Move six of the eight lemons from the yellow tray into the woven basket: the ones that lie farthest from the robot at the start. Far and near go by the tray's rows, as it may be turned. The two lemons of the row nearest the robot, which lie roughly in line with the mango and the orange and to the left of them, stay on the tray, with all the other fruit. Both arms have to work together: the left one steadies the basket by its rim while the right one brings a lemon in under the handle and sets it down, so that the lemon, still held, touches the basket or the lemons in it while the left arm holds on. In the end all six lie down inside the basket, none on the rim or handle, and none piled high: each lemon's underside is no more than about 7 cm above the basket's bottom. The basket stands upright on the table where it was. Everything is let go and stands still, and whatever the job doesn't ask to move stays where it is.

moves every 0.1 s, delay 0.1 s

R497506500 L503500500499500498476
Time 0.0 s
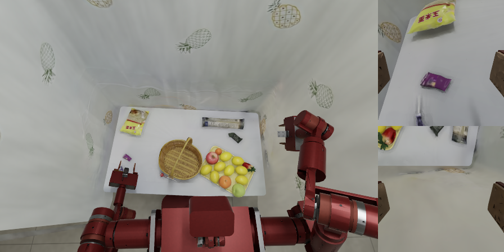C568 R615718331500595532499468595074e581624251 L416794315498540592594532488074e412764176

R493510500499499501500 L508504500498500496476
R486522500498496502500e513495507 L517505501496500492492
R481533500498495503500e517495512 L524505502494501488500
R475543500497495504500 L533505504492501485500e486510519
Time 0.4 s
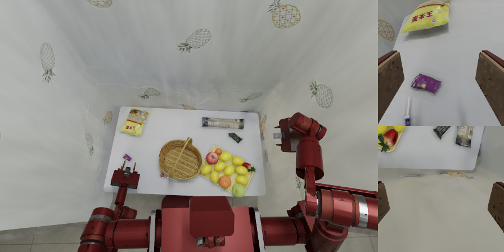C568 R612725331498595530495470595074e583624254 L421794315502543590596525487052e411766178

R472550500495494503500 L540506505490501483500
R471553499495493503500 L544505506491501482500
R471553499496493504500e517509538 L545505506491501481500
R470552499496494504500e518512539 L544505505491502483500
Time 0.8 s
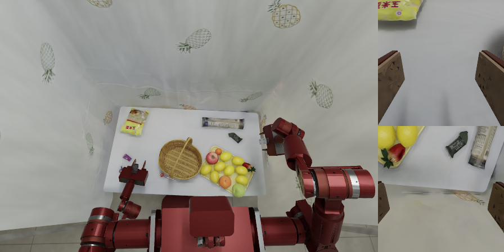C568 R599750331491597522485476596074e585629269 L439796318517552584598495483052e408772189

R470552499496495503500 L541505504492502484500
R470550498496496502500 L534504503493501487500
R471548498497496503500 L528504502494500490500
R471545498498497502500e504526533 L520503500496500493500
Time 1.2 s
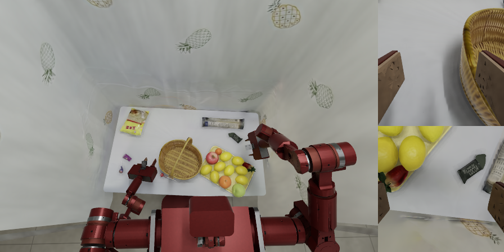C568 R589769330488598517479481596074e587637283 L451797320527555579596477483052e411776196

R472542497498498502500 L513503499497500495500
R472541496498497502500 L507503499498500497500
R472541497 L504503498
R475534497 L502503498
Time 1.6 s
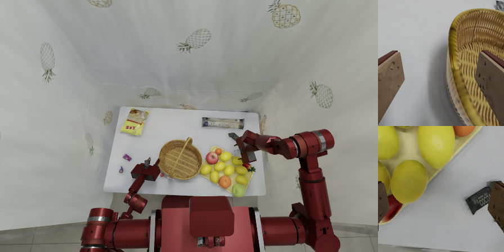C568 R577788328485598514475483595074e586649295 L455797321530555578595472483052e413777198

R479527497 L502503498e496500501
R486517499 L502502498
R491510499 L502502498
R495503501 L502501499
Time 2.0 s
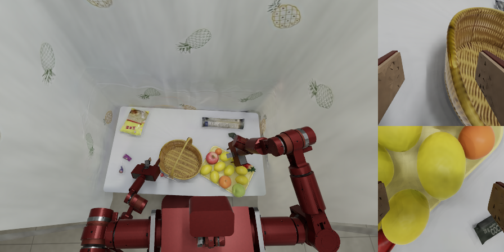C568 R570799327485598513474483595074e582658300 L456797320530556577594471484052e412777198

R498499501
R499498502
R499498502
R500498502
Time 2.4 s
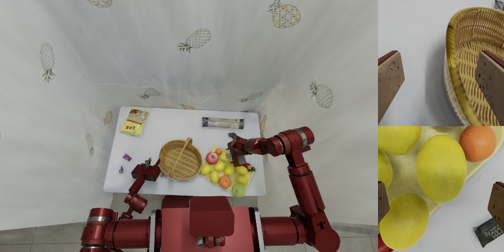C568 R569799327485598513474483595074e581659300 L456797320531556577594471484052e412777199

R500498502
R499499501
R498503502499501501500 L504503505
R498508502499502501500 L509505509
R497514502499503501500 L510506512
R496517503499504501500 L510508514
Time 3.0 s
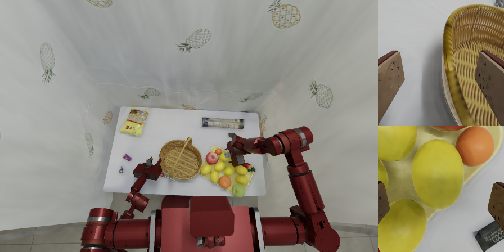C568 R568801327484598513477484596074e581661301 L458800323531556577594471484052e414778201

R497517502499503500500 L509509515500500500469
R498516502 L508509515500500500469
R497516502e504515508 L506507512501500500490
R497516502e505515509 L505506510
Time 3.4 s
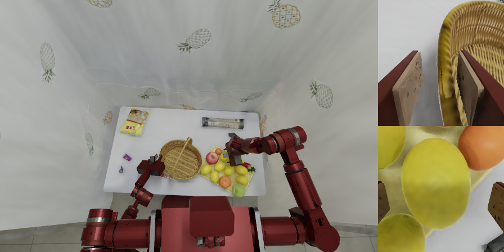C568 R567808329484598512480485597074e580667304 L462804328531556577594471484023e417780206

R498513501 L502503505500500500484
R499510500 L500500502500500500485
R500505500500501500466
R500501500500501500466
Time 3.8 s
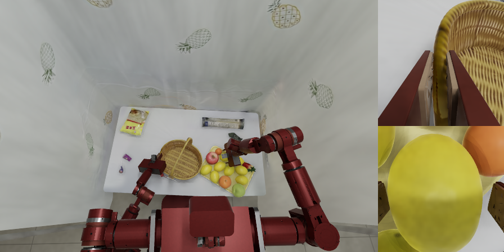C568 R566813329484598512480485597066e581672306 L463805330531556577594471483007e418781208

R500499501500500500484
R500500501500500500486
R500500500500500500486
R500500500500500500486
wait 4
R500493500
R501487499
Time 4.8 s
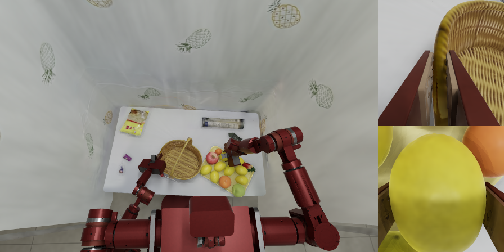C568 R566813329484598512481485597055e581671306 L463805330531556577594471483007e418781208

R499473498500500502490
R497462497499501503490
R487454496496503508490
R477449492493504512490
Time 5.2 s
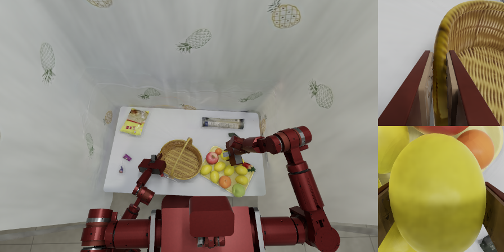C568 R565801328480597510482486597055e584661303 L463805330531556577594471483007e418781208

R464456490491507516490
R452464488489509519490
R445479487490510516490
R443491487492511511490
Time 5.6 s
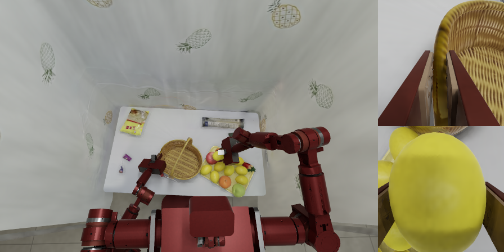C568 R548784322459591500496498600055e590652300 L463805330531556577594471483007e418781208

R441502486493512507490
R441508486494511504490e473516500
R444512488496508504490e475520502
R449514491497506504490
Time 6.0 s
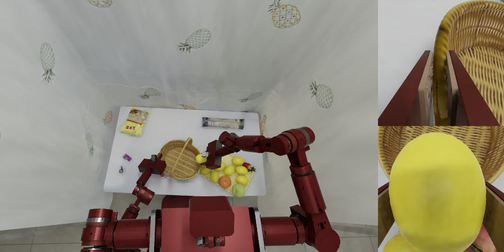C568 R523785317449586499513508599055e583657300 L463805330531556577594471483007e418781208

R453516494497504505490
R458516496498501505490
R459518499499499506490
R459520499500498507490e496539514
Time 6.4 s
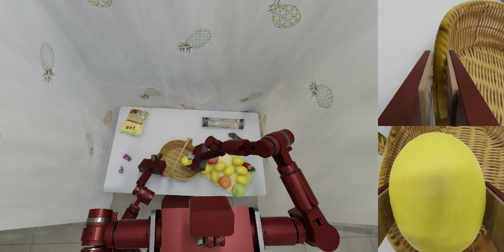C568 R503791315443582499516512598055e574668301 L463805330531556577594471483007e418781208

R461521500500497507490e498542513
R460521501500496508490
R463520501500496508490
R466519500500496507490
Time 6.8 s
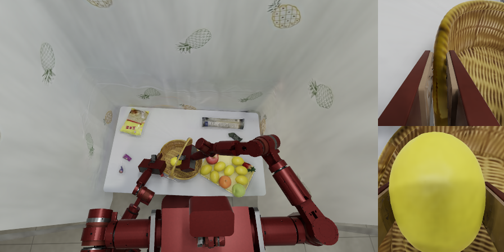C568 R486799316434575497511513599055e572685306 L463805330531556577594471483007e418781208

R475519499500496507490
R483518499500496508490
R492517500500498505490
R499515499
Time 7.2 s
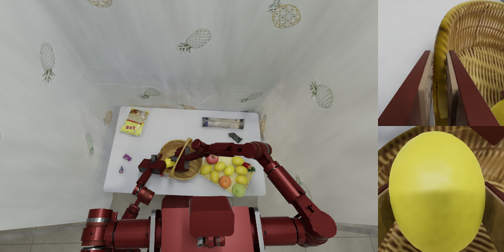C568 R476807316427568493504514599055e572701307 L463805330531556577594471483007e418781208

R500512499e494508496
R500510499e493505495
R499505499
hold
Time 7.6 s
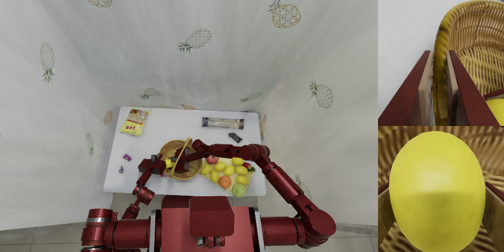C568 R476811316426567493504514599055e571706306 L463805330531556577594471484007e418781208

hold
hold
R501500500500500500520
R501500500500500500520
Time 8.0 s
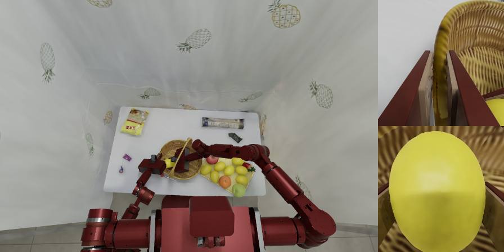C568 R476811316426567493503514599061e571706306 L463805330531556577594471484007e418781208

R500500500500500500507
hold
hold
hold
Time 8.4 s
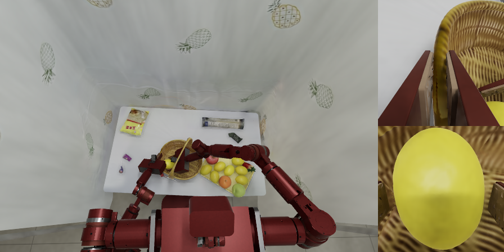C568 R476811316426567493503514599074e571705306 L463805330531556577594471484007e418781208

R505496500500500498500
R509492500500500497500
R520485500501500495500
R531480497501501493500
R539476496502501492500
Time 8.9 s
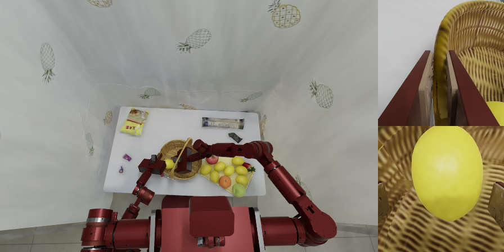C568 R482807314430572493504513599074e573697307 L463805330531556577594471484007e418781208

R543476494502501492500
R545478499503501492500
R548479502503500492500
R552482507505500492500
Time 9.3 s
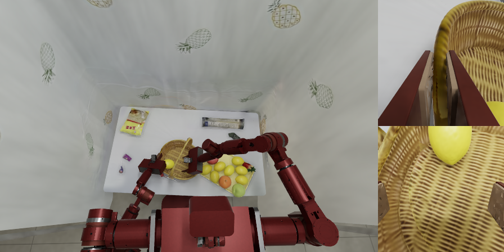C568 R503797312441580496506509599074e581676308 L463805330531556577594471484007e418781208

R556483512507500491500
R557485515508500490500
R557488516508500490500
R558493512504499490500
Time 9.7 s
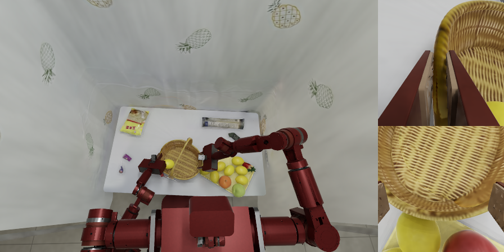C568 R524792317451587504506499600074e587663306 L463805330531556577594471484007e418781208

R559496508501498489500
R554505500494496489500
R550513493487494489500
R539516489487495491500
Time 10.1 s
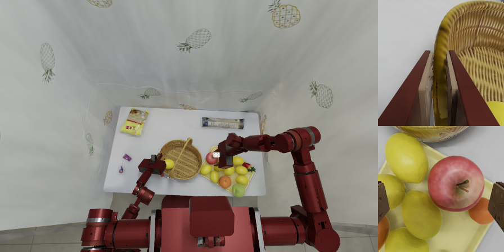C568 R551793319468594495501505600074e587657302 L463805330531556577594471484007e418781208

R530515489488496493500
R518512491491497495500
R509509495496498497500e490510500
R503504497e493505499
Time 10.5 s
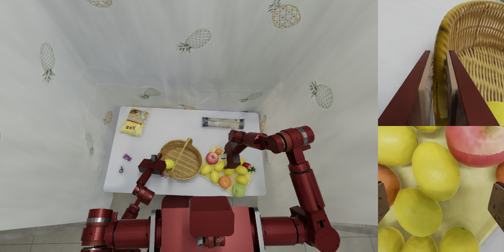C568 R560798316475595483498517599074e584662303 L463805330531556577594471484007e418781208

hold
hold
hold
R499505500
R498510499
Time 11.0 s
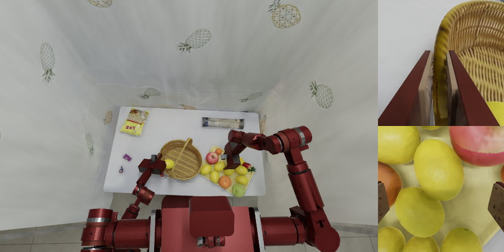C568 R560799315476595482497518598074e582663303 L463805330531556577594471484007e418781208

R497516497501500499500
R496519496501501498500
R495519495
R496517496
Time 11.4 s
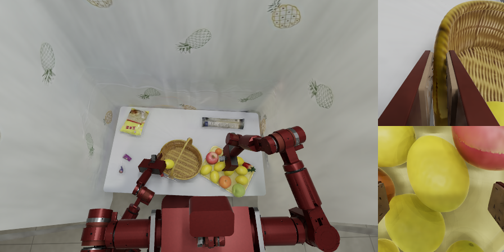C568 R559805314477596483498517599074e580668304 L463805330531556577594471484007e418781208

R497516497
R497516497
R497513498
R497510498
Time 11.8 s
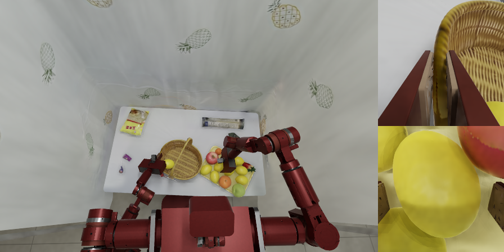C568 R557812313477596483498517599074e579673306 L463805330531556577594471484007e418781208

R499505499500500500466
R500501499500500500466
R500500500500500500482
R500500501500500500483
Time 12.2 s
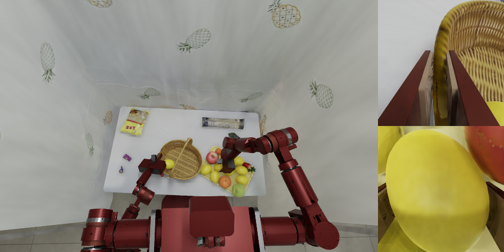C568 R557814313477596483498517599058e579675306 L463805330531556577594471484007e418781208

R500500501500500500483
R500500500500500500483
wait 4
R501494500
R501487501
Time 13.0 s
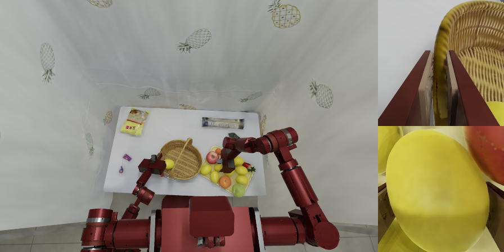C568 R557813313477596483498517599058e579674306 L463805330531556577594471484007e418781208

R501472502
R502460503501500499490
R495452505505500499490
R487448505507501499490
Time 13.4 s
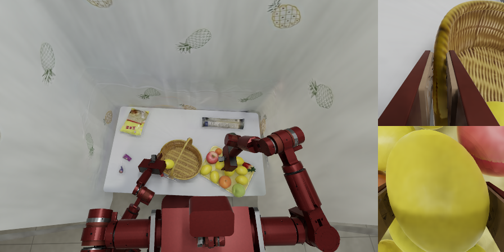C568 R558801314478596485498515599058e577664300 L463805330531556577594471484007e418781208

R468461507512505499490
R450472508517508500490
R444485509515515508490
R440494510512520515490
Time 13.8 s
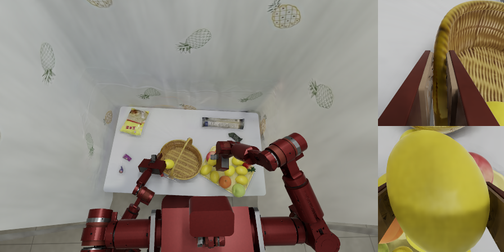C568 R541786316476597505510497599058e571651288 L463805330531556577594471484007e418781208

R445501510508524518490
R448504512507524520490
R450508511504523519490
R452513509501520516490
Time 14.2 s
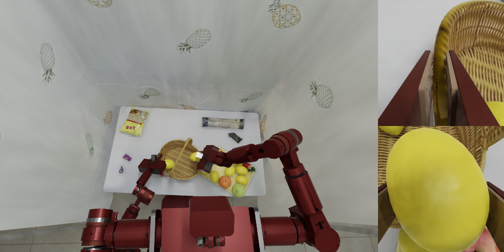C568 R517786321457585529545492589058e578660299 L463805330531556577594471484007e418781208

R457516512501516512490e509565530
R463519512501513509490e502562520
R466524514499512507490
R466526514498508505490
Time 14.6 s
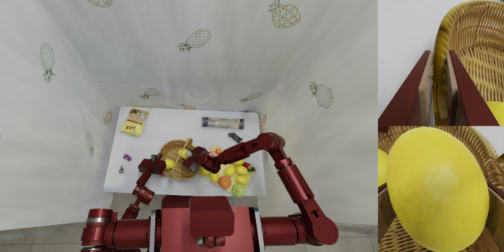C568 R500793327451577542565500576057e581684311 L463805330531556577594471484007e418781208

R469527512498507504490e486544497
R470527513498508504490e487545495
R477523510496511505490
R482517508495513506490
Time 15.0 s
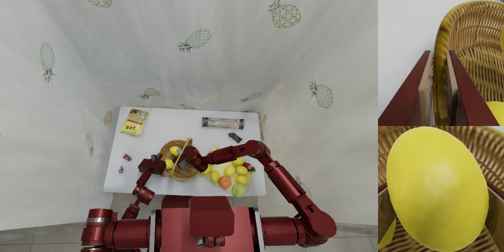C568 R487803334452574546574506567057e575702309 L463805330531556577594471484007e418781208

R490512506496514506490
R495509502496513507490
R498511501497507504490
R500513500
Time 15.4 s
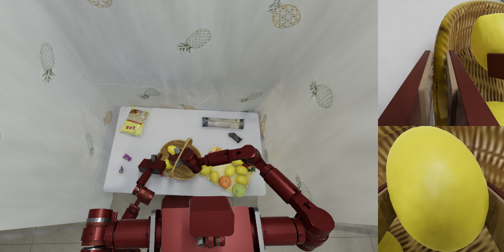C568 R482809336454573550584518551057e573714307 L463805330531556577594471484007e418781208

R500512499
R500510499
R500505500
hold
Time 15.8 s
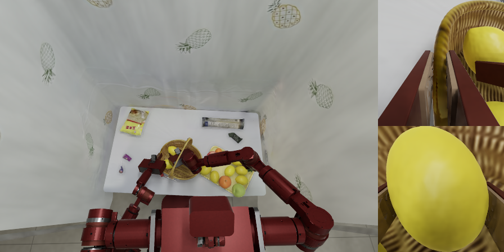C568 R482812336454573550584518551057e574718306 L463805330531556577594471484007e418781208

hold
hold
R500502499
R500504499
R500503500
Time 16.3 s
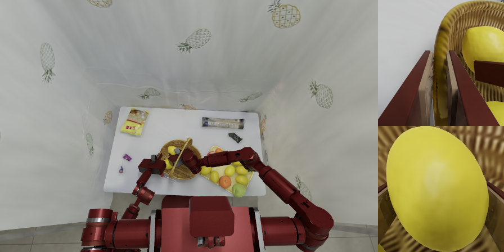C568 R482813336454573551584517551057e573719306 L463805330531556577594471484007e418781208

hold
hold
hold
R500500499500501500518
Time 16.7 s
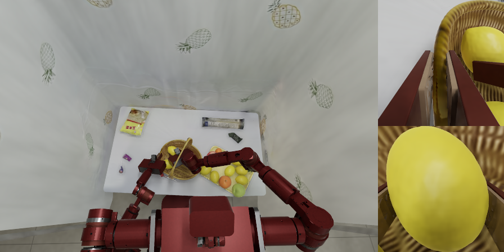C568 R482813336454573551584518551057e573719306 L463805330531556577594471484007e418781208

R500500499500501500518
R500501500500500500506
hold
hold
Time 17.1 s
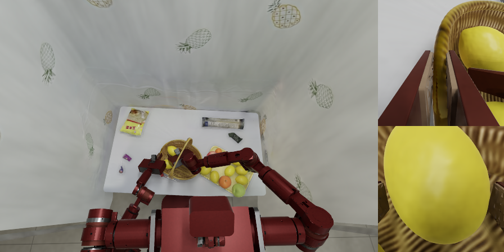C568 R482814335454573550585518550074e574720306 L463805330531556577594471484007e418781208

hold
R501496499501497500500
R502492497501494500500
R509482494502491499500
R516473490503487499500e520466516
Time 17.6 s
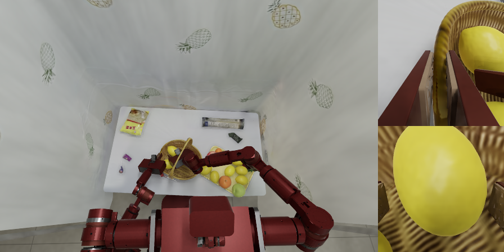C568 R483811334451573548581517556074e576717308 L463805330531556577594471484007e418781208

R524468488503488498500e525460517
R530465486503490498500
R534472480506484494500
R535480476509478489500
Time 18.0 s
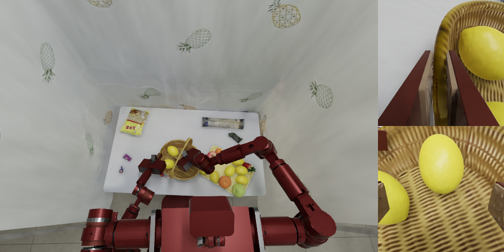C568 R494798327445573541569512571074e586702314 L463805330531556577594471484007e418781208

R534486474510476487500
R532490475510475487500e513469501
R535494478508474486500e517471500
R539497479506474486500
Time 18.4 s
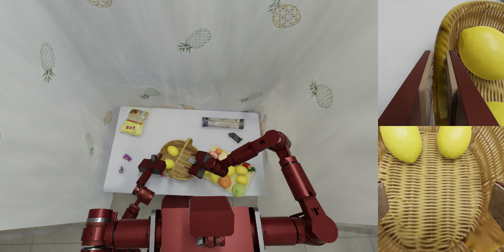C568 R508793316446578532537489592074e592686315 L463805330531556577594471484007e418781208

R544499484504474486500
R547500488503474486500
R551501492502474485500e496455481
R553502493500474484500e483458475
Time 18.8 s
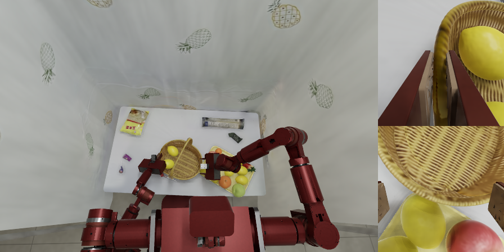C568 R528793309454587516494479598074e594668310 L463805330531556577594471484007e418781208

R554503495499475484500
R555504496499474484500
R552504497499475485500
R548504497499478486500
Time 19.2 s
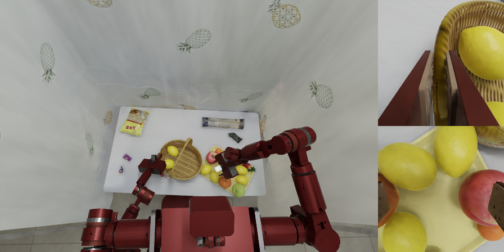C568 R552795306473596500453487587074e584656300 L463805330531556577594471484007e418781208

R537504497499483489500e477500486
R531504497499486491500e480502489
R519503499499492494500
R510503499499495497500
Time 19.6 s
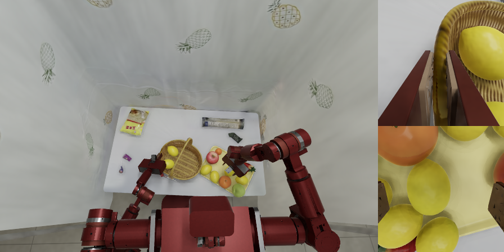C568 R567797306489599494432497574074e576655294 L463805330531556577594471484007e418781208

R505502499500497499500
hold
hold
hold
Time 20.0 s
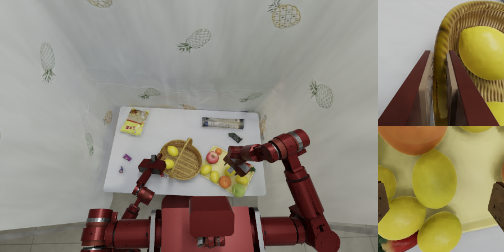C568 R569797306491599494430498571074e575656294 L463805330531556577594471484007e418781208

hold
R500505499500499499500
R501510498
R500516496501498498500
R501521496501498497500e486518502
R500520496
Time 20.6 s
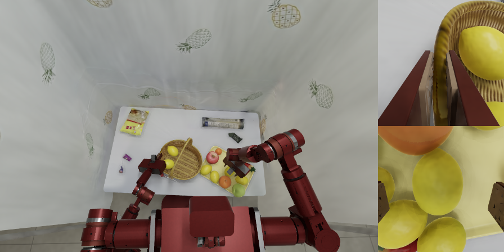C568 R569802305494600495428499569074e573659295 L463805330531556577594471484007e418781208

R500517498501499499500
R499517499
R499517498
R499513498
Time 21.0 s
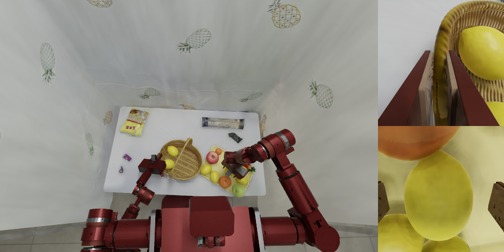C568 R569810304495600496427499568074e570666297 L463805330531556577594471484007e418781208

R499510499
R500506500500500500466
R500501500500500500466
R500500500500500500485
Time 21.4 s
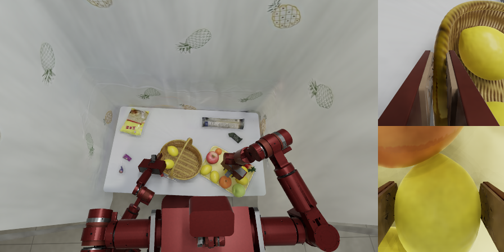C568 R569813304495600495427500568055e570670299 L463805330531556577594471484007e418781208

R500500500500500500487
R500500500500500500487
R500500500500500500487
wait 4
R500494500
R500488500
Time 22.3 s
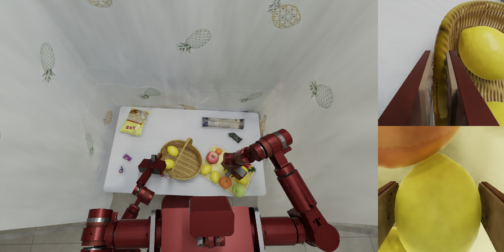C568 R569813304495600496427500568054e570669298 L463805330531556577594471484007e418781208

R497475502500501501490
R494464503501502501490
R483458508502504503490
R473455510503506505490
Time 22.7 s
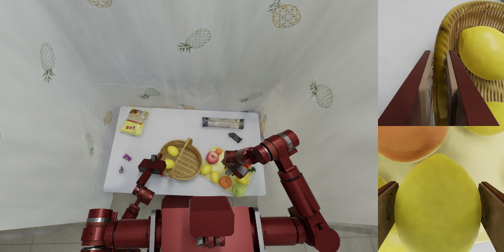C568 R567801305494600496429498570054e570659293 L463805330531556577594471484007e418781208

R462461513505509507490
R453469515505510508490
R447480517504511510490
R445487518505511511490
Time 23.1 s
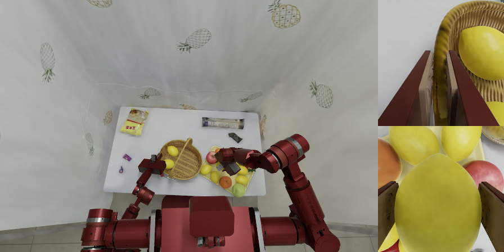C568 R549787310483598504441487580054e570649285 L463805330531556577594471484006e418781208

R445497518504512513490
R444505519503511515490
R445513519502513516490
R448517518501513516490
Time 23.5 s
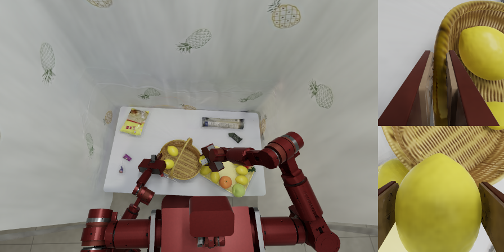C568 R522787319462591515463470588054e572656292 L463805330531556577594471484006e418781208

R454519518502517515490
R461518519504521514490
R471516517505525512490e529564541
R480515517506528510490e523570534
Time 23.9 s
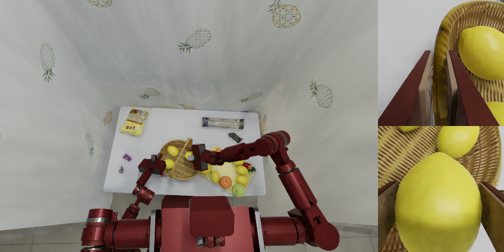C568 R505793326451581531492460592054e575671303 L463805330531556577594471484006e418781208

R489516514504528508490
R489513511504523507490
R491516510503517505490
R491520510502512503490e490537496
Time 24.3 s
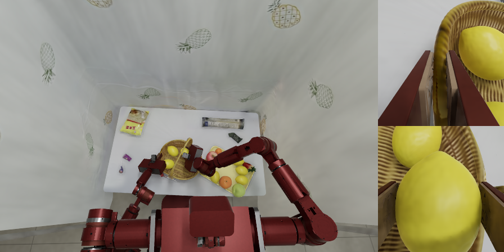C568 R500799333458573554531456584054e577693310 L463805330531556577594471484006e418781208

R493520507501506501490e496531498
R496520503
R499515502
R500513500
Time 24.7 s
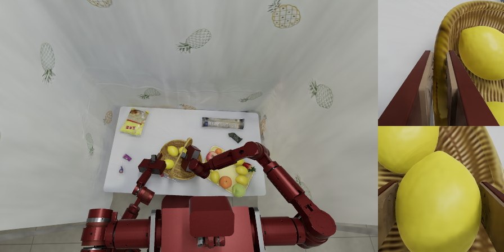C568 R498806336461571558539455580054e574705309 L463805330531556577594471484006e418781208

R500510500
R500509499
R500505499
R500502499
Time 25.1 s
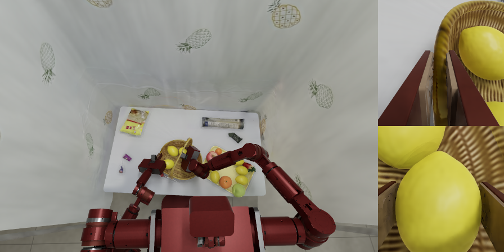C568 R497810336461571559539455580054e574708308 L463805330531556577594471484006e418781208

hold
hold
R500501500500500501517
R500501500500500501517
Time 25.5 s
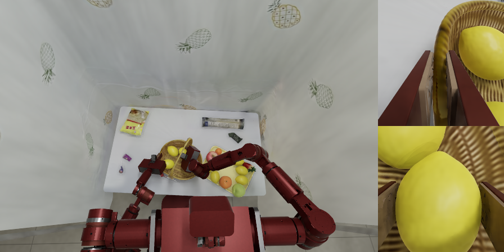C568 R497810336461571559539455580064e574708308 L463805330531556577594471484006e418781208

R500501499500500500506
hold
hold
hold
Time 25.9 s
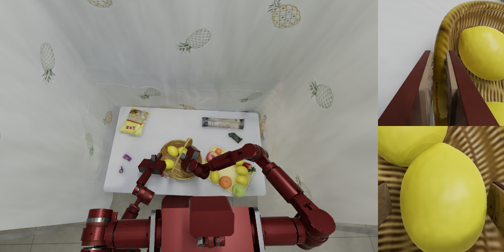C568 R497811336461571559539455580070e575708308 L463805330531556577594471484006e418781208

R501497498499498500500
R502494497498495500500
R505488493497488500500
R507484488495483500500
R511481484493477501500
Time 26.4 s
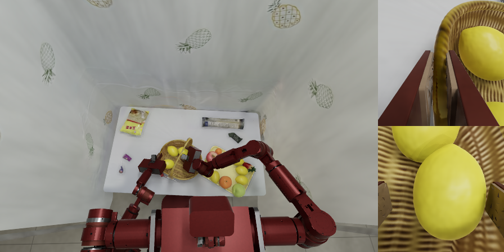C568 R499808332454573550528459587070e580703311 L463805330531556577594471484006e418781208

R513481478491473501500e544472515
R517480477489475500500e535465508
R521478476487479500500
R530476479483494498500
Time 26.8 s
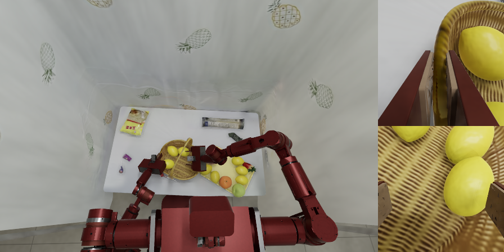C568 R505800322440578518493473596070e592687315 L463805330531556577594471484006e418781208

R537476483481508494500
R536478489482517492500
R533482494484522492500
R536486495486524491500
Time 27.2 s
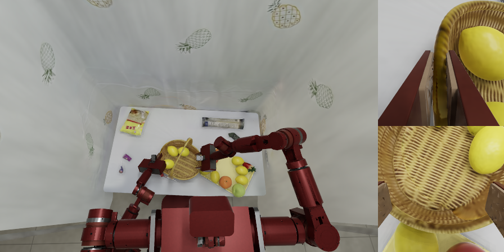C568 R520791316448586502506501600070e585664305 L463805330531556577594471484006e418781208

R539489495486524489500
R546494494488523488500
R553498493490522487500e489483479
R555503493493519487500e497489489
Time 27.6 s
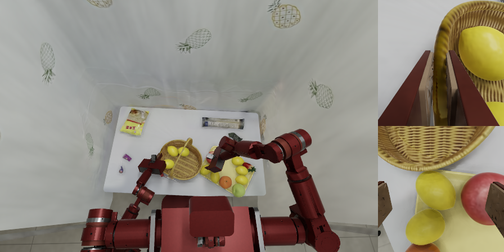C568 R538787313464593500544516588070e576652293 L463805330531556577594471484006e418781208

R556507493496515488500
R557511492497512488500
R557514492498511487500
R553514492499509488500
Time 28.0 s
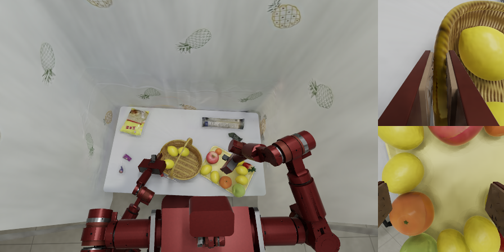C568 R563791310482598500565511575070e575650291 L463805330531556577594471484006e418781208

R549513493499508490500e505508509
R540511494499507492500e507508511
R532510495499505493500
R520507497499503495500
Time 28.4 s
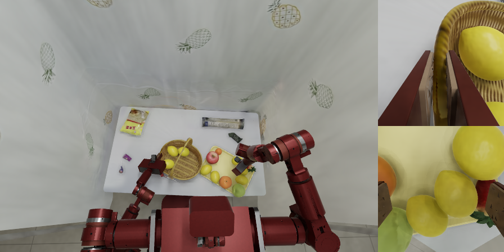C568 R582796308496600501574502567070e576653293 L463805330531556577594471484006e418781208

R512505498500502497500
R506502499e507500505
R502500499e507499504
hold
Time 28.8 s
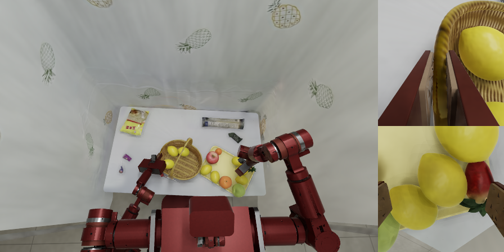C568 R587797307501600501576499565070e576655294 L463805330531556577594471484006e418781208

hold
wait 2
R499501506500497500500
R497502512500494500500
R494503522499487500500
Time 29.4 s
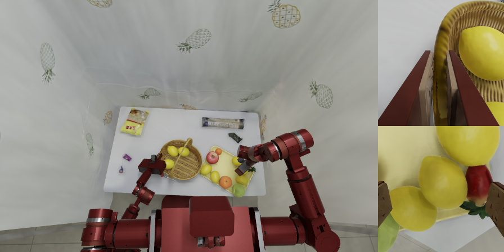C568 R586797308500600500574499567070e576656295 L463805330531556577594471484006e418781208

R493504531499481500500
R495511528500484500500
R496517522500487500500
R498520510499493500500
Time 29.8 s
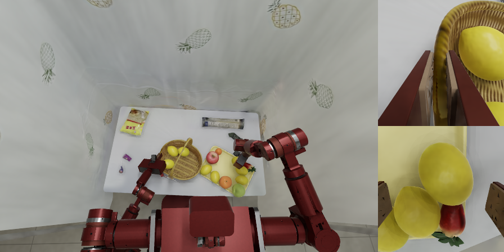C568 R583802321500600500555500584070e575662298 L463805330531556577594471484006e418781208

R499521501
R500521499
R500520500
R500516499e495515503
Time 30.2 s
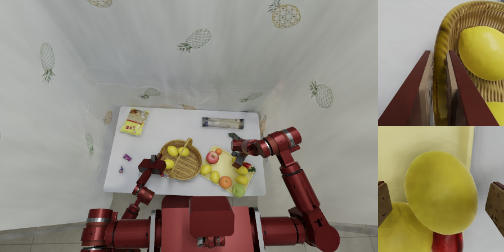C568 R583809321500600499553501585070e575668301 L463805330531556577594471484006e418781208

R500512499e495511502
R500506500500500500470
R501502499500500500470
R500500500500500500482
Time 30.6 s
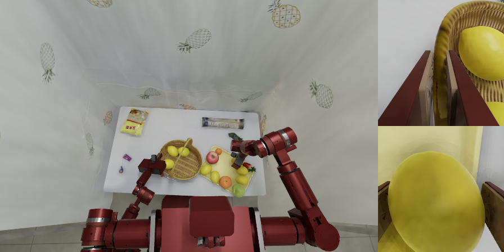C568 R583814321500600499553501585058e574673302 L463805330531556577594471484006e418781208

R500500500500500500484
R500500500500500500484
R500500500500500500484
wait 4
R500494500
R500487500
R495473500500499501490
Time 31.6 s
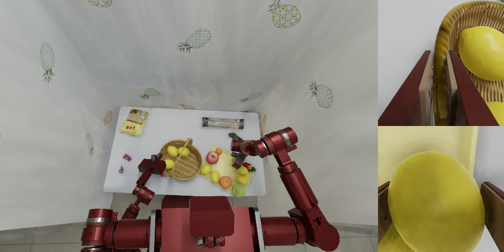C568 R583812322500600499554500584057e574671302 L463805330531556577594471484006e418781208

R490463500500498502490
R475460499500494505490
R462461497500490507490
R451469496499487510490
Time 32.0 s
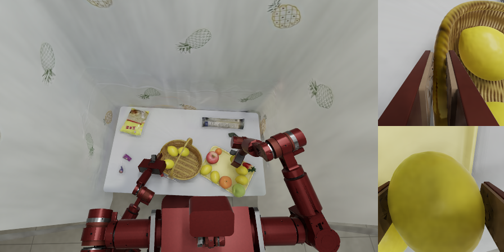C568 R576797321495600499548504588057e574659296 L463805330531556577594471484006e418781208

R444478495499486511490
R441483494500485512490e497492493
R440484494500484512490
R440487494501484512490
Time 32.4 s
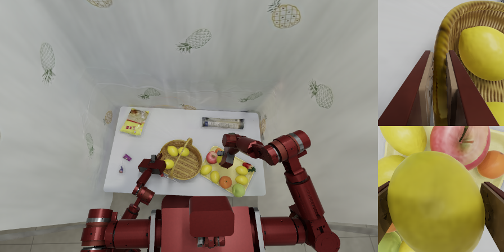C568 R552788318479598494526511596057e574653292 L463805330531556577594471484006e418781208

R440489494503483513490
R443497495507482514490
R444505494511481516490
R451513497510483513490
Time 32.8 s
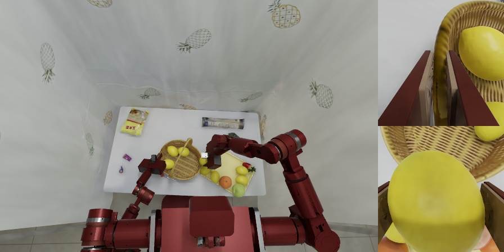C568 R526785315461592494496505600057e574655294 L463805330531556577594471484006e418781208

R457518500509486510490
R460520502508487508490
R462523503506487507490
R464524503505488506490
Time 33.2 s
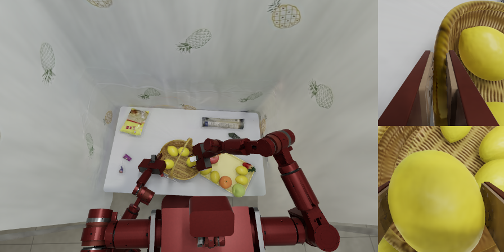C568 R508793316449586495474490596057e575668302 L463805330531556577594471484006e418781208

R465523505506489506490e482536501
R472522503506487506490e487534502
R479521499505487506490
R488518498505489505490
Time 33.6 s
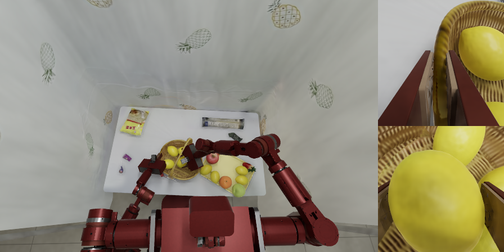C568 R494802317442581492458478588057e571683304 L463805330531556577594471484006e418781208

R495517498505490505490
R498515500503495503490
R500514500e492511496
R500511499e490507494
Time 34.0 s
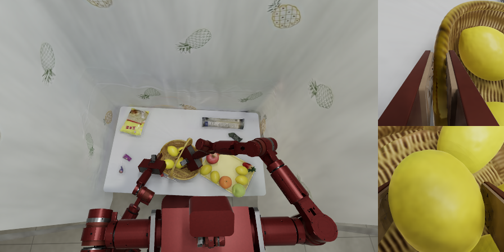C568 R492810317439578491450470581057e572693307 L463805330531556577594471484006e418781208

R499509499
R500505500
hold
hold
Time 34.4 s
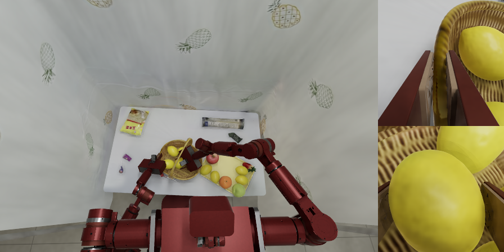C568 R491811317438578490450471582057e570695306 L463805330531556577594471484006e418781208

hold
R500500500500500500518
R500500500500500500518
R501501500500500499506 L500500500500500500507
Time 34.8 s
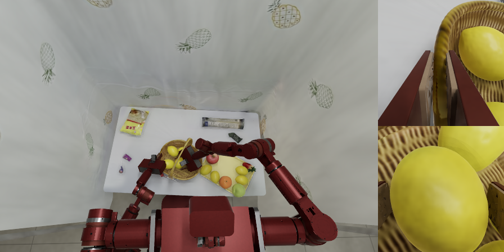C568 R491811317438578490450471581071e570695306 L463805330531556577594471484006e418781208

hold
hold
hold
R502494500
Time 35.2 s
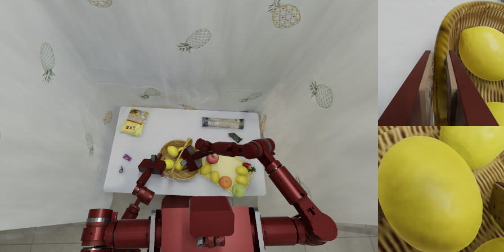C568 R492812317439579491450471581074e571694306 L463805330531556577594471484006e418781208

R505488500
R512477500501499499500
R519468499501499498500e507461498
R526465495500500498500e514456499
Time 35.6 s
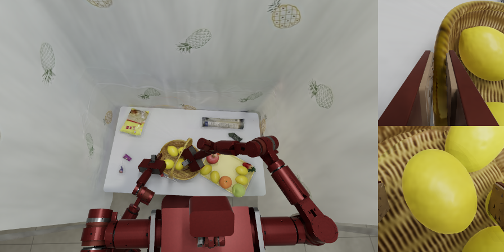C568 R495805316440579490448471581074e573687306 L463805330531556577594471484006e418781208

R532463493501501498500
R542470490503500494500
R549479487504499491500
R554491485506498488500
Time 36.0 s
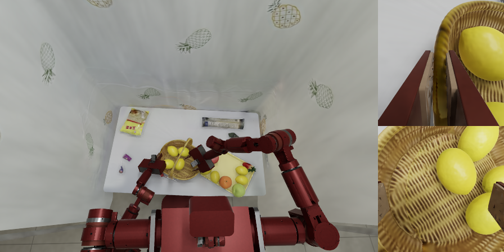C568 R511792311445583491446473580074e579668304 L463805330531556577594471484006e418781208

R558499484506498486500
R558502484505498486500
R558504484504499486500
R559505484502499487500
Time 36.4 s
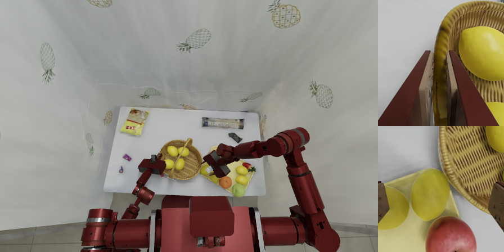C568 R536792304463593497439478576074e581656299 L463805330531556577594471484006e418781208

R558505485501499487500
R559505484501500487500
R558506483501500488500
R555506485500500488500
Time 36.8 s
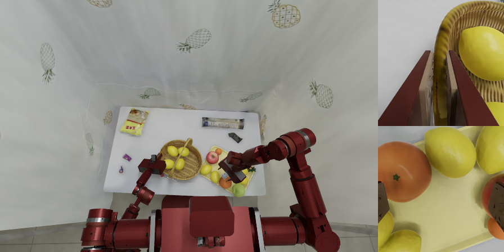C568 R561794297482598499435489575074e580652295 L463805330531556577594471484006e418781208

R553505486500500489500
R544505489501499491500
R533504491500500493500
R522503493500500495500
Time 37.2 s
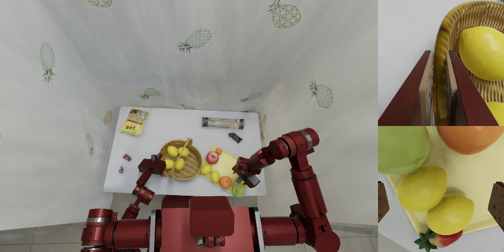C568 R582796292497600499434498575074e581652296 L463805330531556577594471484006e418781208

R512503497
R505502498
hold
hold
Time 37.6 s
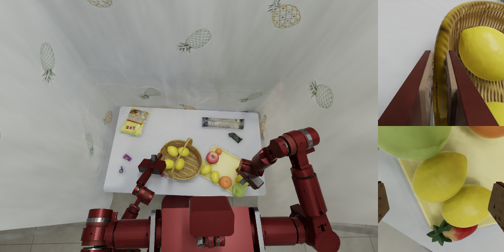C568 R587797291500600500434500575074e582654297 L463805330531556577594471484006e418781208

hold
R500505501
R500510500500501499500
R499516499e500517511
R499520499500501500500
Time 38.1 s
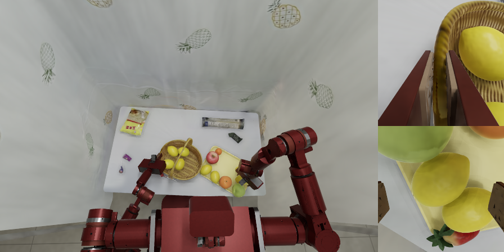C568 R587800291501600500434501575074e582657299 L463805330531556577594471484006e418781208

R499519499
R499518499
R500517499
R500517499
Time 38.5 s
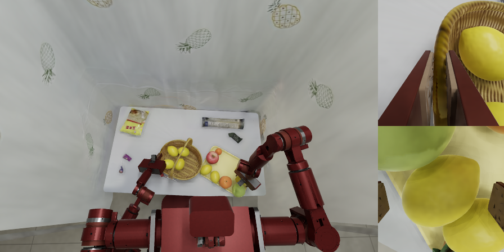C568 R587808291501600500435501576074e585665305 L463805330531556577594471484006e418781208

R500514500
R500510499
R499505499500501500466
R500501500500501500466
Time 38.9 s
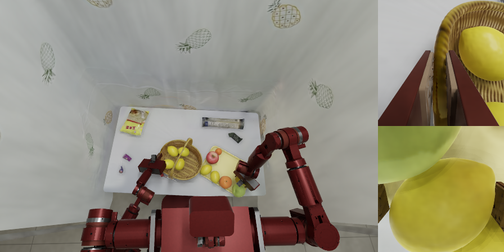C568 R587813291501600500435501576065e586671308 L463805330531556577594471484006e418781208

R500500501500500500476
R499500500500500500477
R500500500500500500477
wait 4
R500494500
R499488500
R496475501
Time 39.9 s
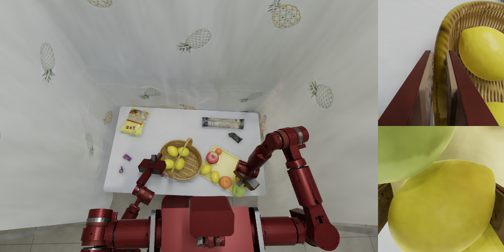C568 R586812291501600500435501576064e586669307 L463805330531556577594471484006e418781208

R493465503500500501490
R482460508500501504490e479455463
R471458511499502505490
R460465515499503507490
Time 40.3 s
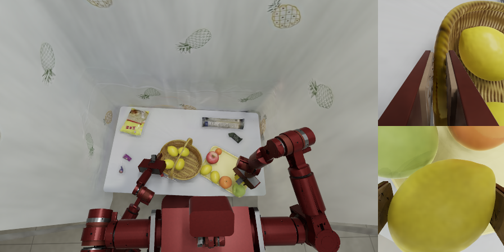C568 R581797292497600498437500577064e580654296 L463805330531556577594471484006e418781208

R453472518500502508490e483479469
R449477518499503509490
R449481517498504509490
R449486519497507509490
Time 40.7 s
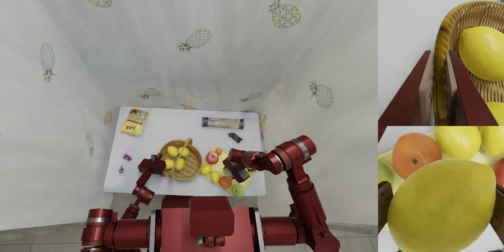C568 R561786299485599497442494581064e572646284 L463805330531556577594471484006e418781208

R446490520496508510490e504504508
R446498520495511511490e508512520
R447504522493515511490
R450511521492516511490
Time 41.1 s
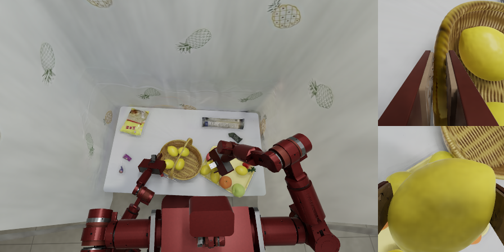C568 R537783308469595494457491590064e572649287 L463805330531556577594471484006e418781208

R452516520492516510490
R460520517493513508490e505534527
R465523513495509506490e505534525
R474527509497504504490
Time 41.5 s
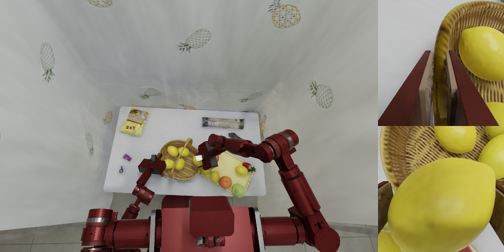C568 R518790316455589493478497598064e572662296 L463805330531556577594471484006e418781208

R481529504498499502490
R487528499498495501490
R490527497497494502490
R493523497497495502490
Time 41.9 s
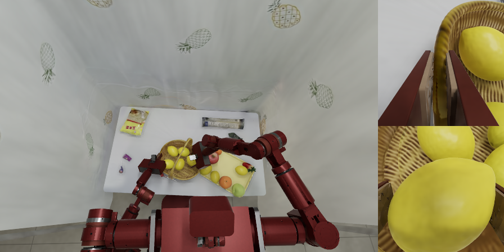C568 R509801318452587489476500597064e570675302 L463805330531556577594471484006e418781208

R495521498498496501490
R498517498
R500514498
R500511499
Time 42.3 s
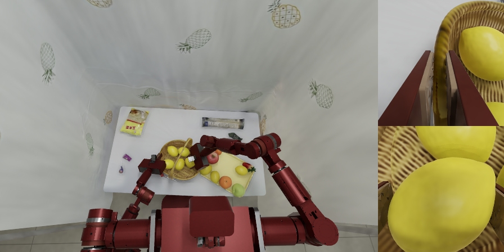C568 R508809317451586484472502596064e570685304 L463805330531556577594471484006e418781208

R500509500
R501505500
R501502500
hold
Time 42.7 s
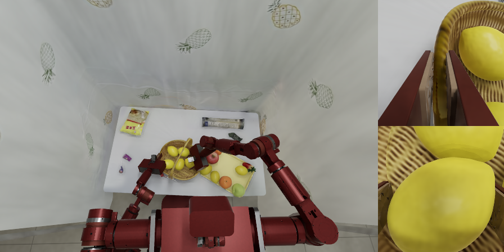C568 R507811317451586484472502596064e570688304 L463805330531556577594471484006e418781208

hold
R501501501501499500514
R501501501501499500511
hold
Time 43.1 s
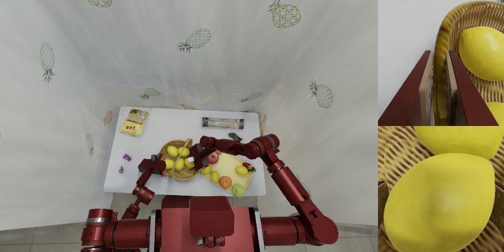C568 R507812317451586484472501596073e570688304 L463805330531556577594471484006e418781208

hold
hold
hold
R502494500499503499500
R503488501498505498500
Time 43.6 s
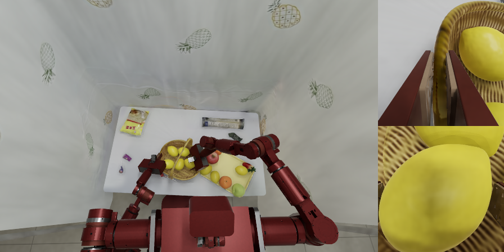C568 R508812317451586484472502596075e570687304 L463805330531556577594471484006e418781208

R509477501498507497500
R514468500498508496500
R521462498499507497500
R528460496500505498500
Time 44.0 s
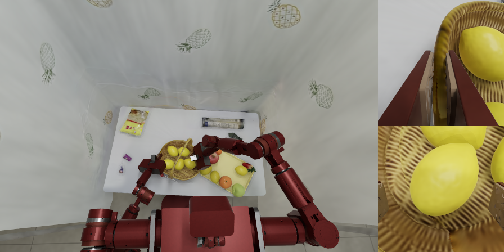C568 R514802316455588486482506598075e571675302 L463805330531556577594471484006e418781208

R539467496504506495500
R547475496508508491500
R554488495509509488500
R558498495508508487500
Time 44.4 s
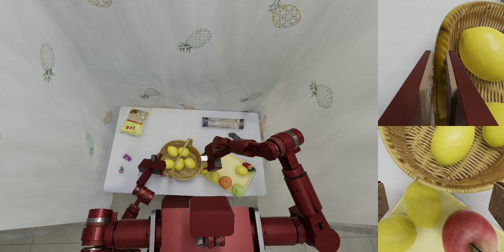C568 R531790314463593497493500600075e575657296 L463805330531556577594471484006e418781208

R558503495505506488500
R558507492501505488500
R558509492499504488500
R557509491498503489500e507501505
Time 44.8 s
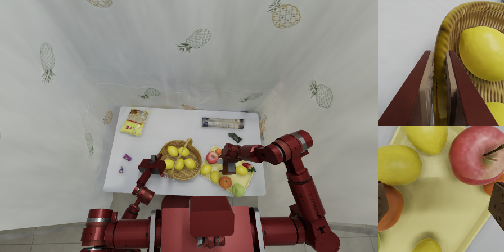C568 R556792311480598505501495600075e576651292 L463805330531556577594471484006e418781208

R555509490497503490500e509503507
R552509492497502491500
R542508493497502493500
R533507494498502494500
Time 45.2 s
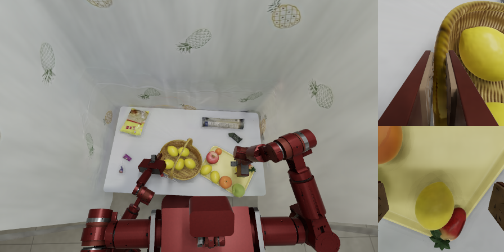C568 R579795308495600502505498600075e578652294 L463805330531556577594471484006e418781208

R522505496499501496500
R513504497499500498500
R505502499
hold
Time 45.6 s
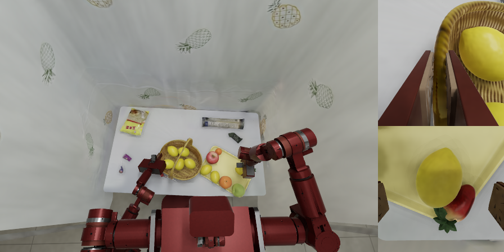C568 R587797307500600500506500600075e579654296 L463805330531556577594471484006e418781208

hold
hold
R501505500
R501510500
R500516499500501500500
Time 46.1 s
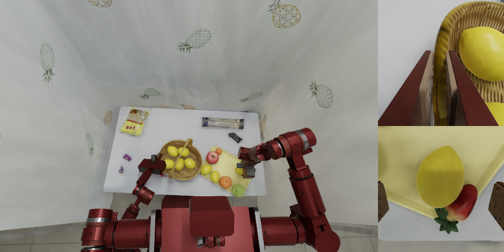C568 R588799306500600500506500600075e579656297 L463805330531556577594471484006e418781208

R500520499
R500519499
R500517499
R500517499
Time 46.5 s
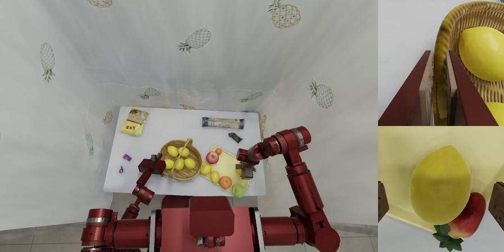C568 R588807306500600500506500600075e580663302 L463805330531556577594471484006e418781208

R500517499
R500513499
R500510500
R500505500500500500465
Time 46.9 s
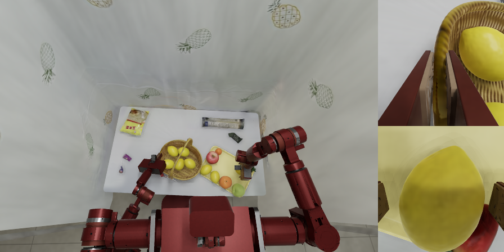C568 R587812306500600500506500600075e581668305 L463805330531556577594471484006e418781208

R500502500500500500465
R500500500500500500485
R500500500500500500487
R500500500500500500487
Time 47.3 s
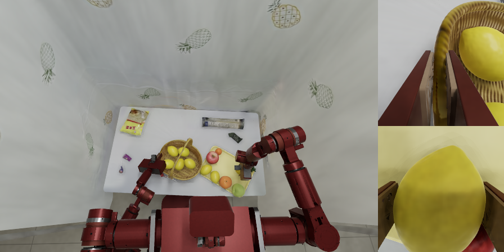C568 R588813306500600500507500600054e581669305 L463805330531556577594471484006e418781208

R500500500500500500487
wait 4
R500494500
R500487500
R497473500501501500490
R493462499501502501490
R478460496503507505490
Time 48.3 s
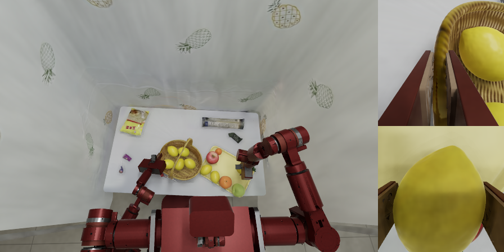C568 R587805306500600500508500600054e580662301 L463805330531556577594471484006e418781208

R464463494505512508490
R451477491507516510490
R443491489508518511490
R440497487507519512490
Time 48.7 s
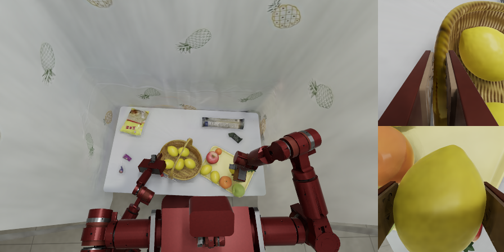C568 R570793303489599510527493596054e583651296 L463805330531556577594471484006e418781208

R441499487506520513490e534538540
R441499488504522512490e515544533
R440498489503523512490
R440497491499524511490
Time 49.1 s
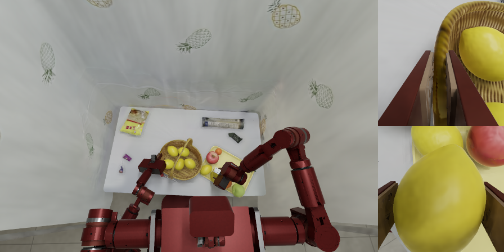C568 R545792297476594524558494581054e590664307 L463805330531556577594471484006e418781208

R441496493495526510490
R452496498489527508490e494524507
R457496502485527508490e506527512
R462502509484527506490
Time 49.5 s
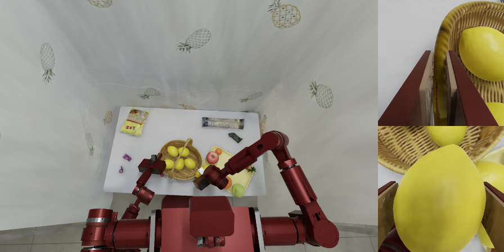C568 R519790296473594523587513547054e583676310 L463805330531556577594471484006e418781208

R462507512484525505490
R467516515485522502490
R472523518487518500490
R480523513488515500490
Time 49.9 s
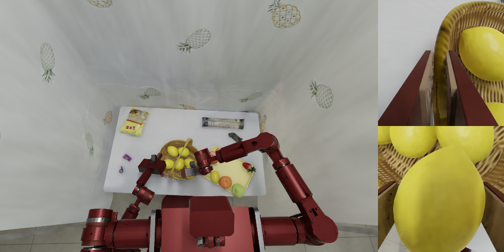C568 R506795302475596513596522516054e583688312 L463805330531556577594471484006e418781208

R487520508489513500490
R493520503493508499490
R497521500497503499490
R497518499498496500490
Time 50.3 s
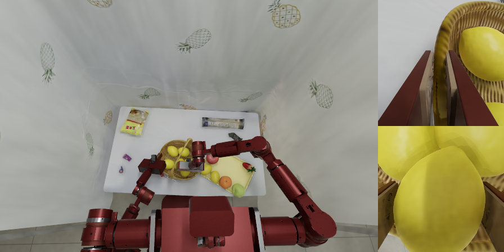C568 R501804306478597504597522498054e581701312 L463805330531556577594471484006e418781208

R496514499498491501490
R496513499499493501490e497510498
R497512500499495500490e495506497
R498510500499496499490
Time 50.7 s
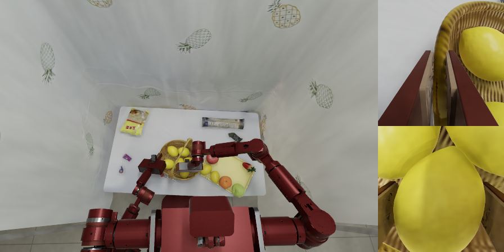C568 R500810306477597500597523508054e580706312 L463805330531556577594471484006e418781208

R497509499499497500490
R499505500
hold
hold
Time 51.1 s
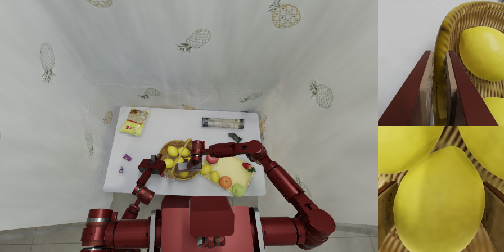C568 R499812306477597498597523511054e579709311 L463805330531556577594471484006e418781208

hold
R499500499500500500515
R499500499500500500515
hold
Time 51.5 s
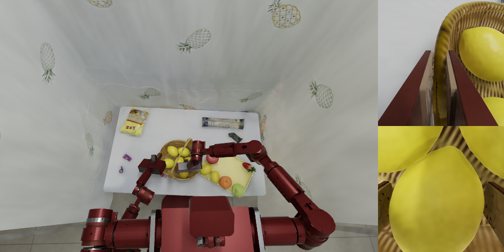C568 R499812305477597498597523511066e579709311 L463805330531556577594471484006e418781208

hold
hold
hold
R502494500 L500500500500500500528
R503488500 L500500500500500500528
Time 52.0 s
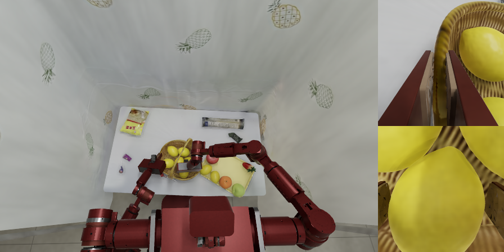C568 R499812305477597498597523511068e580708311 L463805330531556577594471484016e418781208

R506477500 L500500500500500500508
R510468499
R518467497501501498500 L498497496
R525470494501502497500e512459503 L497494491
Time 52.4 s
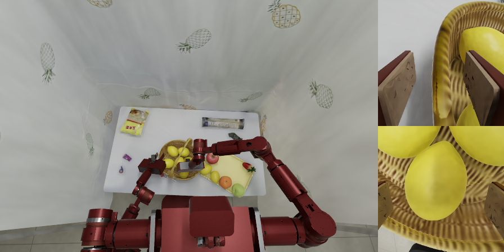C568 R504800304478598499597522511068e584698313 L463804330531555577594471483034e417780207

R537475487501503496500e516455502 L494489484
R547481483501505495500 L490484478
R550487482501505495500 L490484476
R549490482501505495500 L491486478
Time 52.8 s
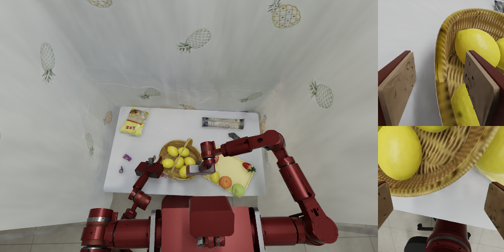C568 R519792298484599500599516505068e590684314 L460798323531555577594470484034e416778202

R541493484501504495500 L493490484
R532494488501503496500 L496494490
R521496492 L498498495
R513498496500501498500
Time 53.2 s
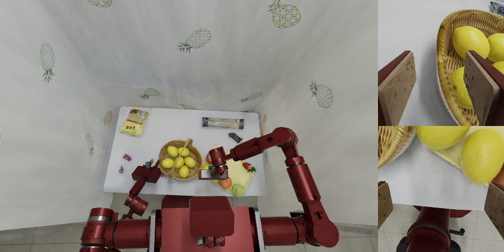C568 R535790291490599502599510499068e594674313 L458795318531555577594470484034e414776196

R506499498
hold
hold
hold
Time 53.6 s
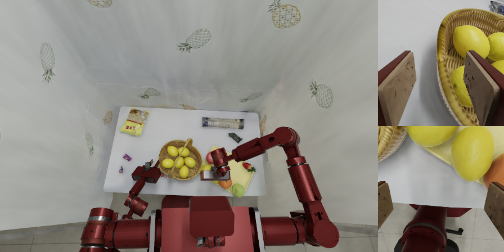C568 R538789291491600502600509499068e595673313 L457795317531556577594471484034e414776196

hold
hold
hold
hold
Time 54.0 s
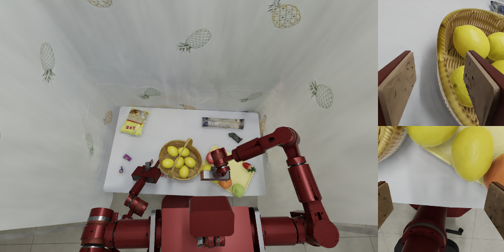C568 R538789291491600502600509499068e595673313 L457795317531556577594471484034e414776196

hold
hold
hold
hold
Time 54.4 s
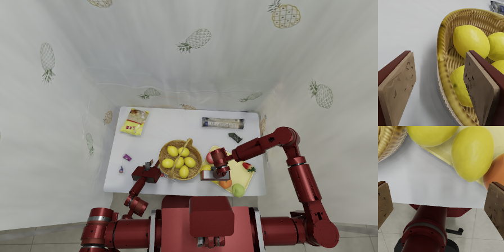C568 R538789291491600502600509499068e595673313 L457795317531556577594471484034e414776196

hold
hold
hold
hold
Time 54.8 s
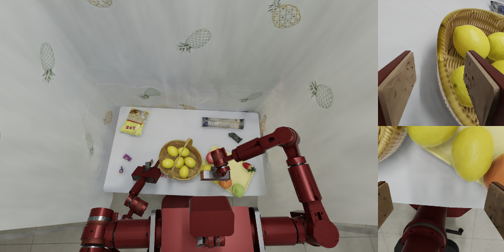C568 R538789291491600502600509499068e595673313 L457795317531556577594471484034e414776196

done
